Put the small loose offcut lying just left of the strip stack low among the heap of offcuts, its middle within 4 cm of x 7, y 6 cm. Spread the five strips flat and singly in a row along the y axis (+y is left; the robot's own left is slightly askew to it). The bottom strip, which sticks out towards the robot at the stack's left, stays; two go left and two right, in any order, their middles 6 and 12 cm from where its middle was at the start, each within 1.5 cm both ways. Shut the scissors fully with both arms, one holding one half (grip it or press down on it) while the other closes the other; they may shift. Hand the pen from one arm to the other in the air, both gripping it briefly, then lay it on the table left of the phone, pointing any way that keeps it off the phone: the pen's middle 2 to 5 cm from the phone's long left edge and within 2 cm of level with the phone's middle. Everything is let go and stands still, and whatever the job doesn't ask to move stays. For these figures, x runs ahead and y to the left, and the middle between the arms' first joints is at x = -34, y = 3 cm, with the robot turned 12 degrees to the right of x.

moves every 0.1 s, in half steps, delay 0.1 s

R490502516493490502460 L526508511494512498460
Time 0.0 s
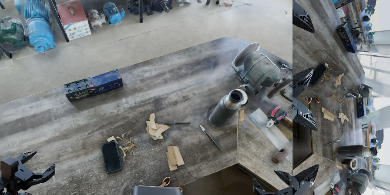C563 R618755296471560575594502534095e604762202 L401756310538557573590496457095e406766215

R483506532485482506460 L550516521488522498460
R473508548478472508460 L577526534482534496460
R468508559474466508460e604418554 L596532541477544494460e427450549
R468506563472466508469e600408565 L602534543477546494472e423444565
R475508561471468505480 L599536539475544498482
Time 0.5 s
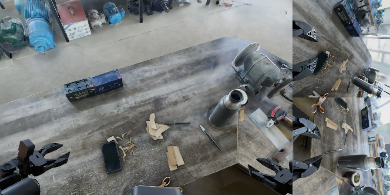C563 R610758308450569552582518554040e620749213 L421762319559565548572483433038e395758226

R474510559473466506490 L604536537475544498492
R475510557474466508500 L607534534478544497500
R478512552474468508500e548390584 L612536531481530506500
R483514549475468506500e540372583 L619538529484516516500e502476625
R493530546480488496500 L626534521485514518500
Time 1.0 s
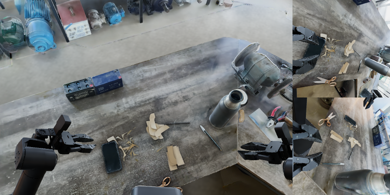C563 R602763320432572516559541570031e633730232 L450773327566573515552469420031e387748251

R494542549487504487500 L625532519487514519500
R487550544499518483500 L628540522486512523500e518412647
R483560543508530477500 L644546517483514526500e550416666
R477572524505530479500 L651550515491508533500e583438669
R475578517505524479500 L655552516502504539500e607450660
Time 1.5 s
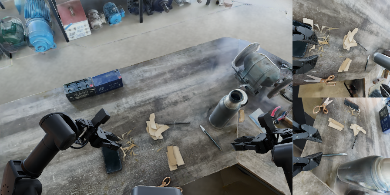C563 R601779331451584525579530554031e633728243 L476783330559581502548468419031e393738278

R475574517503512473500 L663558512510500546500e626450654
R471568518499502472500 L668564508514498551500e647446648
R473554523496492469500 L665570505515496556500e669446639
R485542525492484466500 L656574501516494558500e689450622
R490526524495484471500 L616564499515496549500e664458589
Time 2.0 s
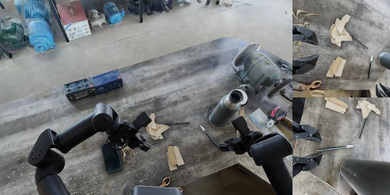C563 R595798335476594523584508554031e629734250 L510794332536593510557487419031e415732300

R490514522498488476500 L577546498511500535500e625472550
R497502516500494487500 L530518504506500515500
R501494509 L507504504
R504496506
hold
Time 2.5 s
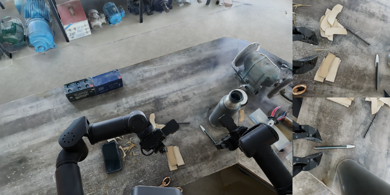C563 R594800337485597521581500558031e629729258 L520799331521597515558500418031e434728310

hold
hold
hold
R499524502500496500500 L496524499500500500488
R499548502500492500500 L495548496500500500488
R500558494496494499500 L494556487497500501491
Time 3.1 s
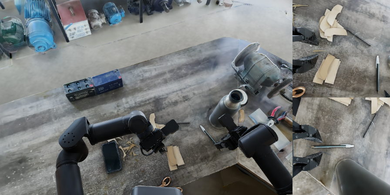C563 R594804339484596522579499561031e629729258 L519804332521596516558501418022e434730309

R501556492496496499500 L496550488
R497542497e501500498 L499538491
R496532494e503496499 L500528494
R504518499 L501520496
R502512501 L502516494
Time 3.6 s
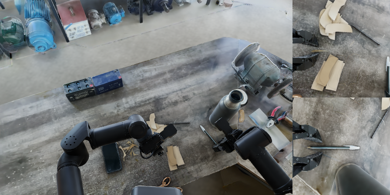C563 R594813338484597520578500562031e629730258 L518812331521597516558501419019e434735307

R501508498 L502510494
R501508496 L498510493
R501508496 L498510493
R502508494 L498510493
R502508494 L498510493
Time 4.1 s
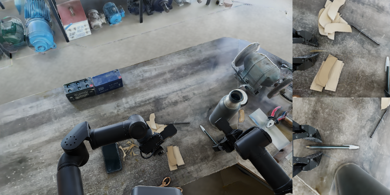C563 R594813339484596521578500562031e629730258 L519812331521596516558501419019e434735307

R500508494 L498510493
R500508494 L498510493
R502508494 L498510493
R502500494498500499469 L498504493498500499481
R502494494498500499469 L498498493498500499481
R503496492498500499477 L496496492497500501488
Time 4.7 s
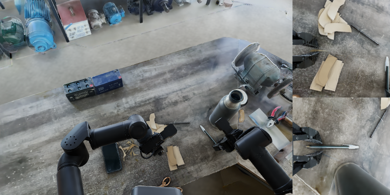C563 R594812339484597521578500562008e629730258 L519812331521596515558500419006e434735307

R498500493500500500492 L495496496499500502494
R497500495500500500492 L497496501502500501494
R499502497500500500492 L500498500500500500494
hold
hold
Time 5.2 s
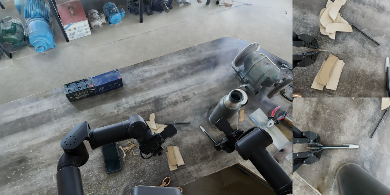C563 R594812338484597521578500562008e629729257 L518812331521597515558500419006e432735307

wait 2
R498474499 L492480499
R498450499 L483462501
R487434502501500503492 L472464509503496499494
R473434497499502504492 L469476511503492499494
R437444487495510515492 L461484508500486500494
R399454481494518525492 L457484509500484500494
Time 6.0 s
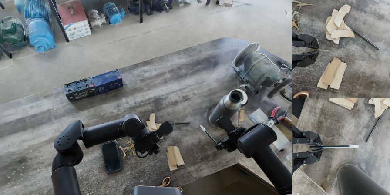C563 R587799334480596517580506559008e629727259 L512805331520597516562500422006e426732306

R388464475490522528492 L444488511502478501494
R379464466487524532492 L435492512502472501494
R363462461486526535492 L434498507500472500494
R359464455482528534492e510486491 L437500506498474499494
R372468453482526530492e510490484 L442500504498476499494
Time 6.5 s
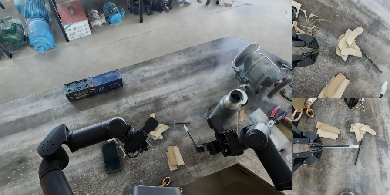C563 R556790326457589515585534540008e628729261 L496803333516597520578500438006e413731301

R386474456487520527492 L445502507500478500494
R386474457489520528492 L459508503500486500494
R385478453487520527492 L472514501500494500494
R389480454487518525492 L480518502
R394480456487516525492 L480520502500498500494
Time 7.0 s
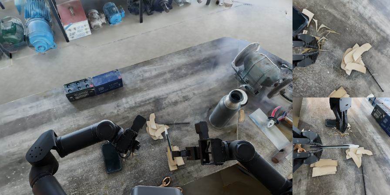C563 R526782317439578517579558518008e628732257 L487805335513597522584500446006e406731296

R419484464491510520492 L483522501
R446490473494506513492e487532496 L485524499
R472496489496502505492e490524499 L492516499
R487498494 L496506501
hold
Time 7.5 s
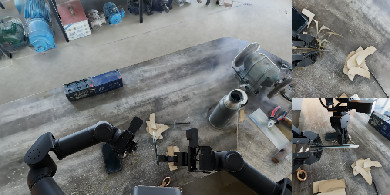C563 R514780312433572516574567511008e626737256 L484809335513597522585501447006e404733294

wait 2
L500500500500498500514
L500500500500498500509
L501478498500500500507
L503458499
L511446499497490489526
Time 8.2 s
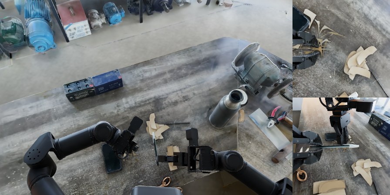C563 R514780312433572516574567511008e626737256 L485806334513597521585500447014e403732293

L519446494493480477525
L528440486489472469518
L535436476485466463507
L538434475486466461500
L536434474486466461500
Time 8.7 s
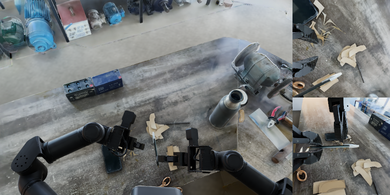C563 R514780312433572516574567511008e626737256 L493789330536592517591469473039e395729286

L537434472484464461500
L537436472484464461500
L534446473484466461500
L531454477485468463500
L530484485490480480500
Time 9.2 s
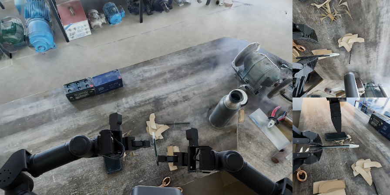C563 R514780312433572516574567511008e626737256 L504773325562575521576435508040e387728276

L532510492496494494500e516536508
L523512495e516530510
L509504497
hold
hold
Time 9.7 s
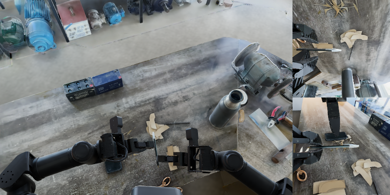C563 R514780312433572516574567511008e626737256 L508774323564574521574433511040e388732276

hold
L511514504
L523528508
L528536503
L528534505
L516522501498500499460
L505508497498500499460
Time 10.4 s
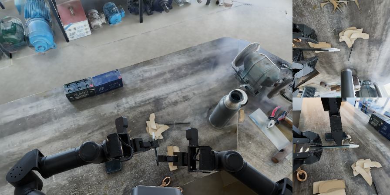C563 R514780312433572516574567511008e626737256 L513780325564574522574433511029e392736279

L499502497500500500471
L500502500500500500491
L500502500500500500493
L501502498500500500493
L501500498500500500493
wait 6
R500498500500500500527
R499498502500500500527
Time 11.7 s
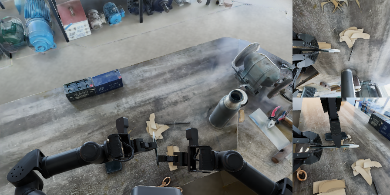C563 R514780312433572516574567510011e627736256 L513780325564574522574433511008e392737279

R518482497500500500538
R537464491500500500525
R546478484509486497514 L473510499497498509493
R545500473519472494505 L449518495496496518493
R542526468527454488500 L417526495494492530493
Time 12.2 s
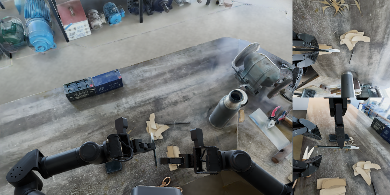C563 R520776307431571512572565523049e629732254 L508783325559578521578438513008e391735278

R537540460534440486500 L396534490491490539493
R529544459535438489500 L385536491492488542493
R527546456535438489500 L381538490490488541493
R525546451535436489500 L382538488490488541493e485490480
R523546449535434489500 L381538490490488543493e489494484
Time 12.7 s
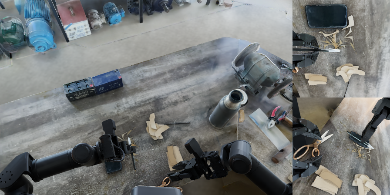C563 R529788296437578498548540578049e630732253 L478793321522596517593474526008e385729273

R525548443535432489500 L386538487490488541493
R530554434537428485500 L386536489490488541493
R536558425539422484500e531442451 L388530488494492523493
R538560418540418482500e528444448 L390526488498498506493
R536552425530432485500e521456456 L401520488
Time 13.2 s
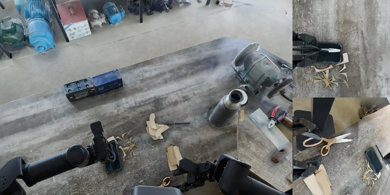C563 R535799287448585494502509600049e632728246 L449802317497599511595499533008e381725267

R529542434521446488500e514468465 L425514492
R515524461506478494500 L463508496
R504508487 L484502499
hold
hold
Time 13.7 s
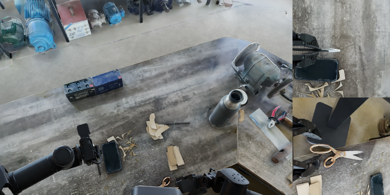C563 R538804279454588491479500598049e635724241 L440804316495599511594501534008e377719259

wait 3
L496518505500508500493
L494536511500518500493
L495538509500510500493
L497530503
L500520500
L500514500
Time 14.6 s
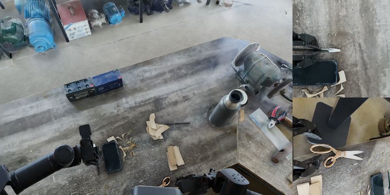C563 R538804279454588491479500598049e635724241 L439811318496599512596500527008e378720260

L502508501
hold
hold
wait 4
R501514504500496500500 L500500500500500500514
R502530507500494500500 L500498500500500500513
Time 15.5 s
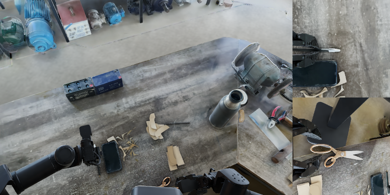C563 R539805279454588491478499598049e635724241 L439812318496599512596500527009e378721260

R499532504 L500478500500500500510
R498528499497498501500 L500456500
R496524499 L511452499504510499539
R499524497 L523462495505522497539
R497514497 L541480480508540496529
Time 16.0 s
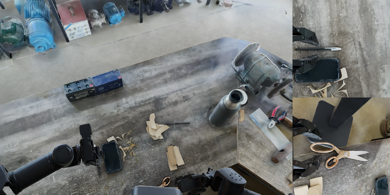C563 R539812280454588489476500597049e634727241 L442805316498599512598499519047e377719260

R498506499 L553490474511554493512
R497500501500500500471 L563496464509560492500
R497500501500500500471 L562498466511560493500
R497500501500500500477 L566498465511560491500
R498500499500498500486 L565498465509560492500
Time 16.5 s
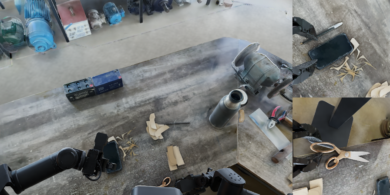C563 R539813280454588489477500597034e633729242 L457804307514597519594493466058e379721262

R494500511500498500486 L566496465509560492500
R489500521500496500486 L566496467511560493500
R487500532500496500490 L566496465511560493500
R489500534500496500490 L566496465511562491500e525542532
R494500523 L566496465511562491500e529544533
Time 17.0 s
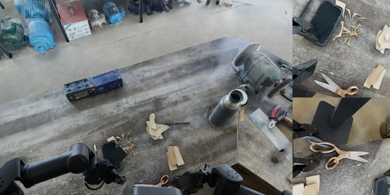C563 R536813284455588486473501596035e632732245 L473805298530594515560494420058e383727270

R499500510 L568498462509560492500
L566498461509560492500
L566496465511560491500
L559500467509548492500
L554506465506536496500
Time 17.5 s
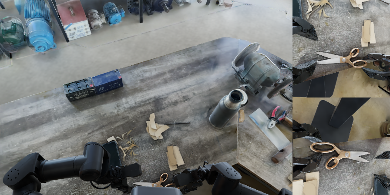C563 R536813285455588487473501596035e631734246 L490805289541591504512499401058e392737278

L547516467503520499500e535514535
L544520470501506498500e535514533
L521514488
L506504496
hold
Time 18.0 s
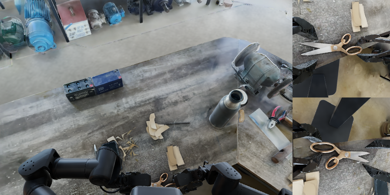C563 R536813285455588487473500596035e631734246 L498808284542591501503500400058e398741284

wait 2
L498508506500506500500
L498518512500512500500
L496522505500508500500
L496524499e495486503
L491514508e492478506
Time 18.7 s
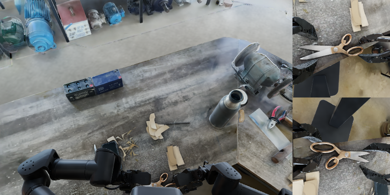C563 R536813285455588487473500596035e631734246 L499812285543590499498500400058e397739284

L485506527
L487500532
L490500528
L494500523
L495500521
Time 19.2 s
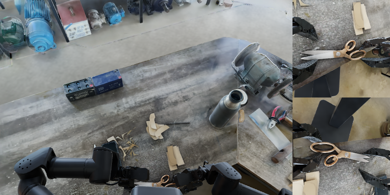C563 R536813285455588487473500596035e631734246 L496813291543590499498500400058e395736284

L495500515
L496500511
L498500506
L499500504e502492507
L499500504e502492507
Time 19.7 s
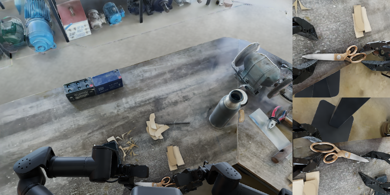C563 R536813285455588487473500596035e631734246 L496813293543590499498500400058e395735284

L496500505
L499500504
hold
hold
R500500500500500500514
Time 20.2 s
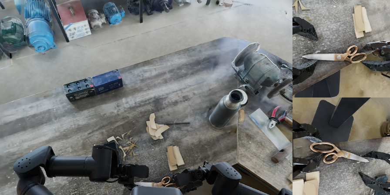C563 R536813285455588487473500596035e631733246 L496813293543590499498500400058e395734285

R500500500500500500512
R509482503500500500510 L499488489
R517466506 L499478478
R517460518504506499500 L496458488
R511464523504510499500 L490444499
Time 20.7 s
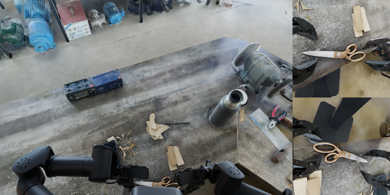C563 R539808286455588487475501597045e631732246 L495809290542591498498499400058e393732283

R501474536506532496500 L461446510503484503500
R492480550507552492500 L432456513502468507500
R477478549509556492500 L406464515499460508500
R470480553509558492500 L391466516497456508500
R467480554509554503500 L385466516497454508500
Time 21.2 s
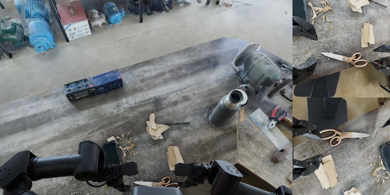C563 R540804298465593512520495598045e627738252 L477798292536593508525498403058e384722273

R464484532506532502500 L433478511501474504500
R488488549505548491500e467472599 L431478511501474504500
R489482570505568485500e466450615 L411472506498464506500
R488474585504586482500e460446619 L394470513499458508500
R498472601501604477500e453448621 L423478510500470506500
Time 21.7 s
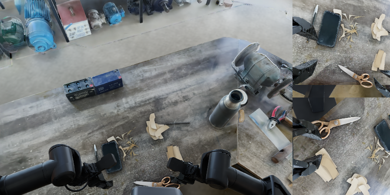C563 R532805304465591523540493591045e619743264 L454791295527595517554499416058e375709252

R517478613496620469500e443452620 L445484507499478504500
R538490618490632461500e432460614 L474492502499490502500
R554504615486634455500e429448618 L491496501
R561514594481622456500e432424614
R550516570486598461500e436408603
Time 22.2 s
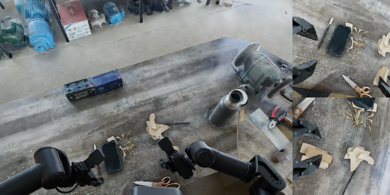C563 R529804322497595532590489541045e610737280 L447789297524595520562501422058e374704243

R530518550498552476500e454432567
R510524533504514489500
R502516513
R497506501
hold
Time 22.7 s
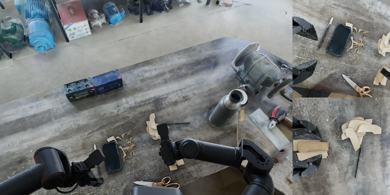C563 R533808329515594529596479519045e603728291 L447789296524595519562501421058e374704243

Re499492502
Re501492503
hold
hold
hold
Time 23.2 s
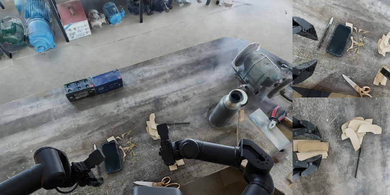C563 R533808329515594529596479519045e603727291 L447789296524595519562501421058e374704243

R499504508500496500500
R499508516
R501510515
R501514504e494468513
R500516500e495464515
R507508504
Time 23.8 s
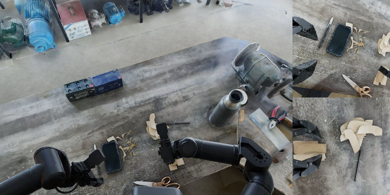C563 R532811331514595529596479521045e601725293 L447789296524595519562501421058e374704243

R503506505
R501508503
R501506503e497480508
R502504501e498480506
R504500501501498498469
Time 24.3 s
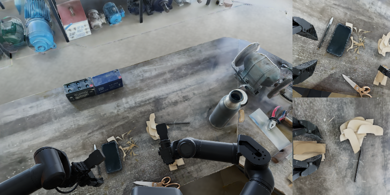C563 R532812331514594530596479521046e601722294 L447789296524595519562501421058e374704243

R503500499500498500469
R503502499500498500476
R503504499500500500484
R503502499500500500484
R503502499498500499484
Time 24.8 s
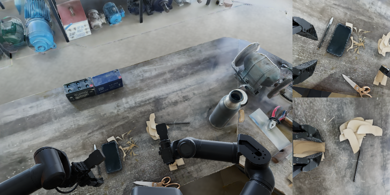C563 R532812331514594530595479521031e600721294 L447789296524595519562501421058e374704243

R503502499
hold
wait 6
R491482495
R482464492
R446466486501496509490
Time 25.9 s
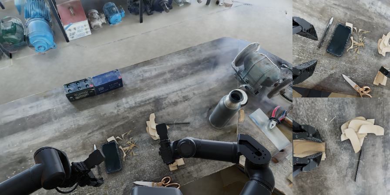C563 R531809330515595528595479521031e599720295 L447789296524595519562501421058e374704243

R418478479498492518490e475482517
R394492463494488523490e466492520
R387496464496488524490
R405506468496490520490
R432514475496494513490
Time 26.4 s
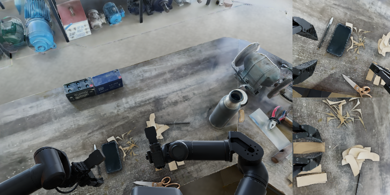C563 R508808322495597525595497530031e593720298 L447789296524595519562501421058e374704243

R458520488498498506490
R475524494
R487518496
R491512497
R494504500e492490506
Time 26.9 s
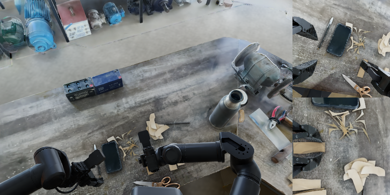C563 R502813320493597525595500531031e588724300 L447789296524595519562501421058e374704243

R496500501e494486504
R499496504
R497496501
R497496501
R496496501
R496498501
hold
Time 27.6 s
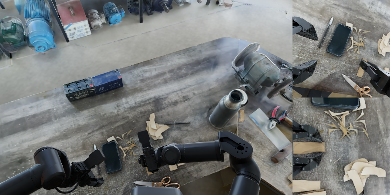C563 R502813320492597524595500531031e588723300 L447789296524595519562501421058e374704243

hold
hold
R500498500500500500514
R500498500500500500514
R508480503500500500512
R515460505500500500505
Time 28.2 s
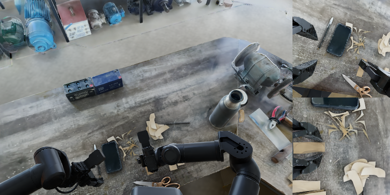C563 R502812319492597524595500530043e590721300 L447789296524595519562501421058e374704243

R535458516
R548466520501498503500
R575480527498498506500
R598490535497500508500
R614494543499502508500
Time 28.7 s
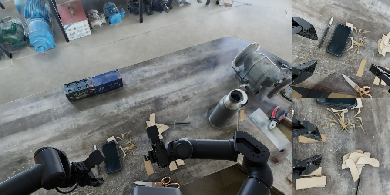C563 R515804324487597523594505533044e601715295 L447789296524595519562501421058e374704243

R615498541497502508500
R596502534
R575506529499504502500
R549518517e525514475
R540526513e516520482
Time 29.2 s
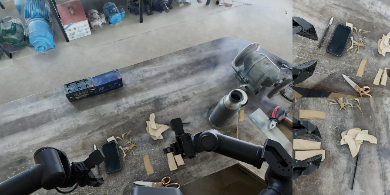C563 R536805332483596522594509533044e614712285 L447789296524595519562500421058e374704243

R517520499
R509510497
R505504497
R504502499
R504502499
R503502499
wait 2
R504506493500494500500
R506510487500488500500
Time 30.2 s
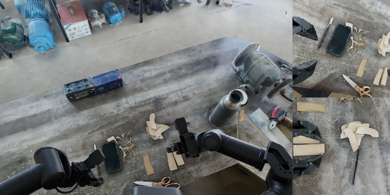C563 R538808332482596521593510534044e616714283 L447789296524595519562500421058e374704243

R503512491500492500500
R499514496
R499516497
R498514499
R496510501
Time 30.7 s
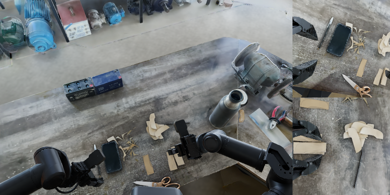C563 R539811331482596520592510537044e616715283 L447789296524595519562500421058e374704243

R496508501
R496504499
hold
R497500501500500500471
R497500501500500500471
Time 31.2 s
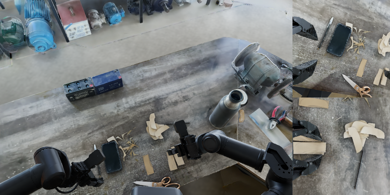C563 R539812331482596520592510537038e616716283 L447789296524595519562500421058e374704243

R498500499500500500477
R497502497500500500483
R496502499500500500483
R497502497500500500483
R497502497
hold
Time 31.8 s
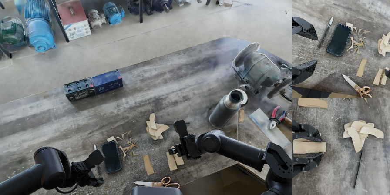C563 R538812331482596521592509537032e616715283 L447789296524595519562500421058e374704243

hold
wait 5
R491484495
R484466492
R461466489501502496490
R444476485504504493490
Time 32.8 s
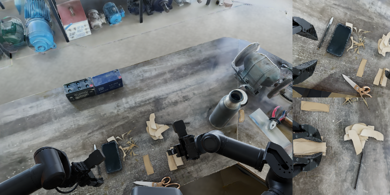C563 R536808330484597521593508535032e614716285 L447789296524595519562500421058e374704243

R419490471504504493490
R409498463503506491490
R423510466503502492490e444542534
R442516472501500496490e457540521
R468524483
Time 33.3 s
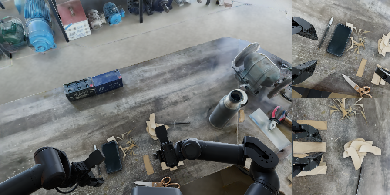C563 R518809323492597525595500530032e604720292 L447789296524595519562500421058e374704243

R482524492
R494518498
R494512498
R497504503
R499502502
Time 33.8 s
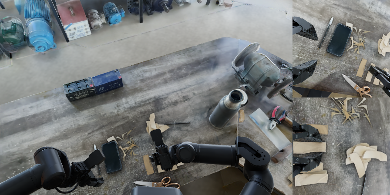C563 R516813322492597524595500531032e601724294 L447789296524595519562500421058e374704243

hold
hold
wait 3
R499498502500500500514
R499496502500500500513
R506476500500500500511
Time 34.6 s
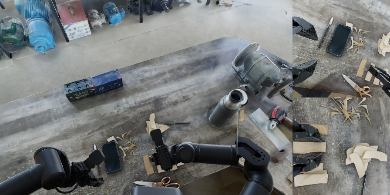C563 R516813322492597524595500531040e602723293 L447789296524595519562500421058e374704243

R513456498500500500505
R535456497501496503500
R555466493501494504500
R588482489498492506500
R608492488498488506500
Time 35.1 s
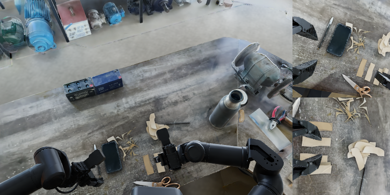C563 R526805319487597522593504536044e611718287 L447789296524595519562500421058e374704243

R602500490499490504500
R583502490499492504500
R558514492
R540526494
R518520491e510516484
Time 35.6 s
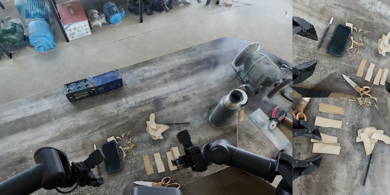C563 R544808318483596522590507542044e624715274 L447789296524595519562500421058e374704243

R506508494e503512492
hold
hold
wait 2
R501502496500506500500
R498504493500514500500
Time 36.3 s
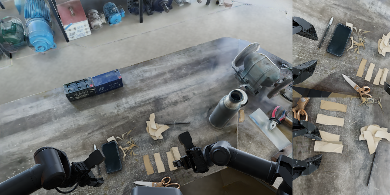C563 R545809317484596521591506540044e624717272 L447789296524595519562500421058e374704243

R493506489497514501500
R494506487497512501500
R496510492500508500500
R496514492
R499516496
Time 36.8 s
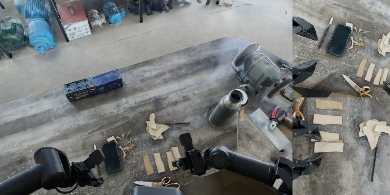C563 R544811316486596523595507532044e625718271 L447789296524595519562500421058e374704243

R497514497
R497512497
R496508499
R498504499
hold
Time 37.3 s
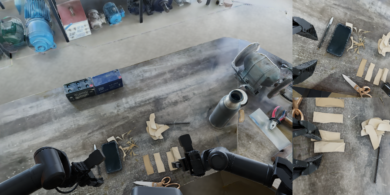C563 R544813315486596523595507532044e624719271 L447789296524595519562500421058e374704243

R498502499500500500471
R498502499500500500471
R498500499499500502477
R499502497499498502480
R501502498500500500480
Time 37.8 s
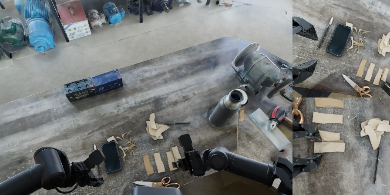C563 R544813316485596523594507532035e624720271 L447789296524595519562500421058e374704243

R501502498498500499480
hold
hold
hold
hold
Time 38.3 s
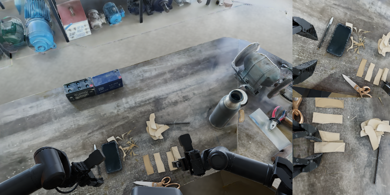C563 R544813316485596522594507532035e625719271 L447789296524595519562500421058e374704243

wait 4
R508484496
R514466496
R537466502503502497490
R556474502504502493490
R577488496505502491490
R585494497505502491490
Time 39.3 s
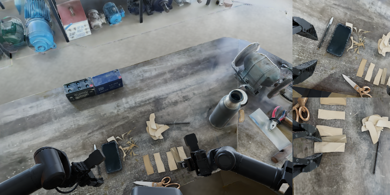C563 R554807314489597523595503532035e629716265 L447789296524595519562500421058e374704243

R569504496502504494490
R547512497
R527520496
R516524497
R508520496
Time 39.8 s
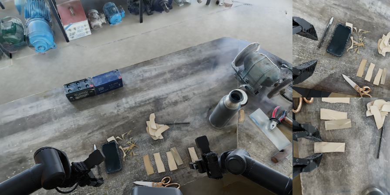C563 R565811314491597525595501531035e632714257 L447789296524595519562500421058e374704243

R505512497
R503506499
Re499510497
hold
hold
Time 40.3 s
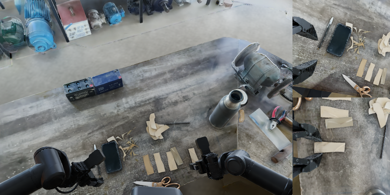C563 R565812314491597524595501531035e632715257 L447789296524595519562500421058e374704243

R504500499
R504498501
hold
hold
hold
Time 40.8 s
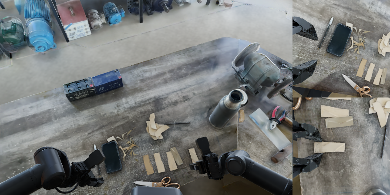C563 R566812314491597524595501530035e632716257 L447789296524595519562500421058e374704243

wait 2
R500500500501500498514
R500500500501500498510
R489478503500498500508
R480456508
R461456529502496501496
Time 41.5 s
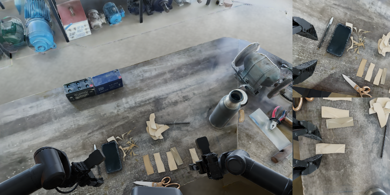C563 R565809313492597523595500530044e631716260 L447789296524595519562500421058e374704243

R442468540502492501500
R415484554501484503500
R394494564501480503500
R401500556501482503500
R418504544499484502500e441526569
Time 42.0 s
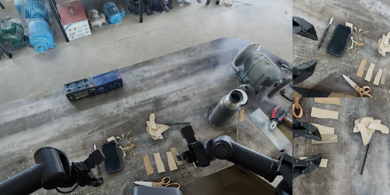C563 R544805326487597522591502541040e622717275 L447789296524595519562501421058e374704243

R446516530500492500500e456530542
R459528520
R483522507
R493508502
hold
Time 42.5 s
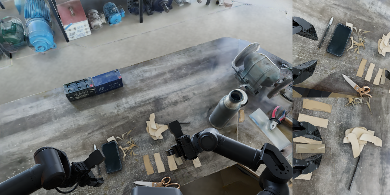C563 R536809330486597522589503545040e614722284 L447789296524595519562501421058e374704243

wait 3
R503512505
R503522509
R501520504
R500516500
R500510500
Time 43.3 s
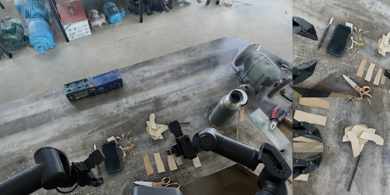C563 R536812332487597522589502545040e613723284 L447789296524595519562501421058e374704243

R501508498
R498504499
hold
R498500499500498500475
R500500500500498500474
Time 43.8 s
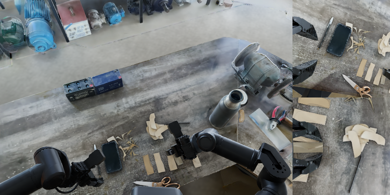C563 R536813331486597522589503545035e613723284 L447789296524595519562501421058e374704243

R502500501500500500480
R504502499500500500485
R504502499500500500485
R504502499501500498485
R504502499
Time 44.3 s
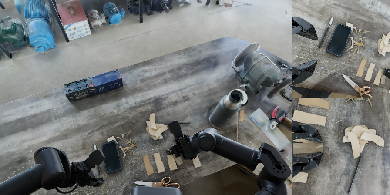C563 R536813332486596522589503545030e613723284 L447789296524595519562501421058e374704243

hold
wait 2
R505484497
R510464495
R523464493500512500490
R536472493503524499490
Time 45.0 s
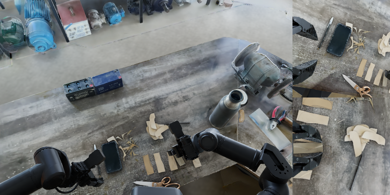C563 R539809330488597522591502542030e615722282 L447789296524595519562501421058e374704243

R535494489503522499490
R528508486501516498490
R516518491501508498490
R504522495
R497516497
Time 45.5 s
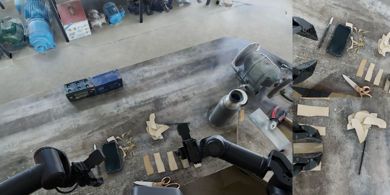C563 R546811328493597525595499531030e619722278 L447789296524595519562501421058e374704243

R498510499
R497504501
R496500501
R495496503
R495496503
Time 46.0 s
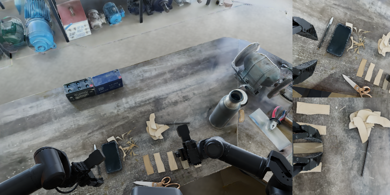C563 R546813328493597525595499531030e619723277 L447789296524595519562501421058e374704243

R495496503
R495496503
R497496503
R497498501
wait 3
R500498500500500500515
R500498500500500500515
R500476500500500500513
R499452497500500500506
R494434487
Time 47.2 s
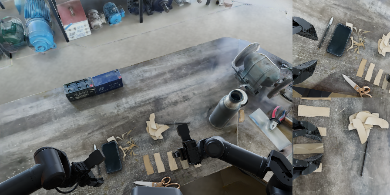C563 R545808327492597524595500531044e620721277 L447789296524595519562501421058e374704243

R489428475
R479414457
R474404447
R477420454
R483442469
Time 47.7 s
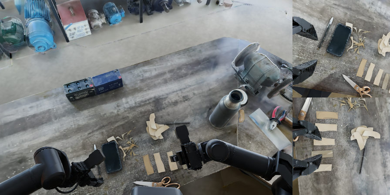C563 R540788316492597524595500531044e622715276 L447789296524595519562501421058e374704243

R492470485
R499490496
hold
hold
hold
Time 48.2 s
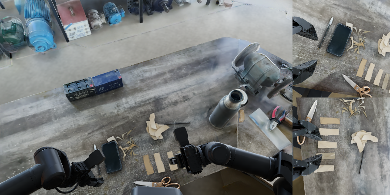C563 R538784314492597525595500531044e622713276 L447789296524595519562501421058e374704243

hold
hold
hold
hold
hold
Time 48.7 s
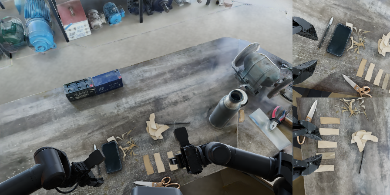C563 R539784314492597525595500531044e622713276 L447789296524595519562501421058e374704243

hold
hold
hold
hold
hold
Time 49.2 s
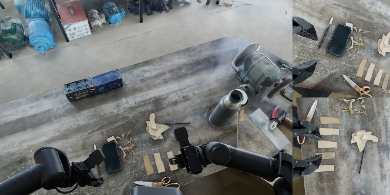C563 R539784314492597525595500531044e622713276 L447789296524595519562501421058e374704243

done
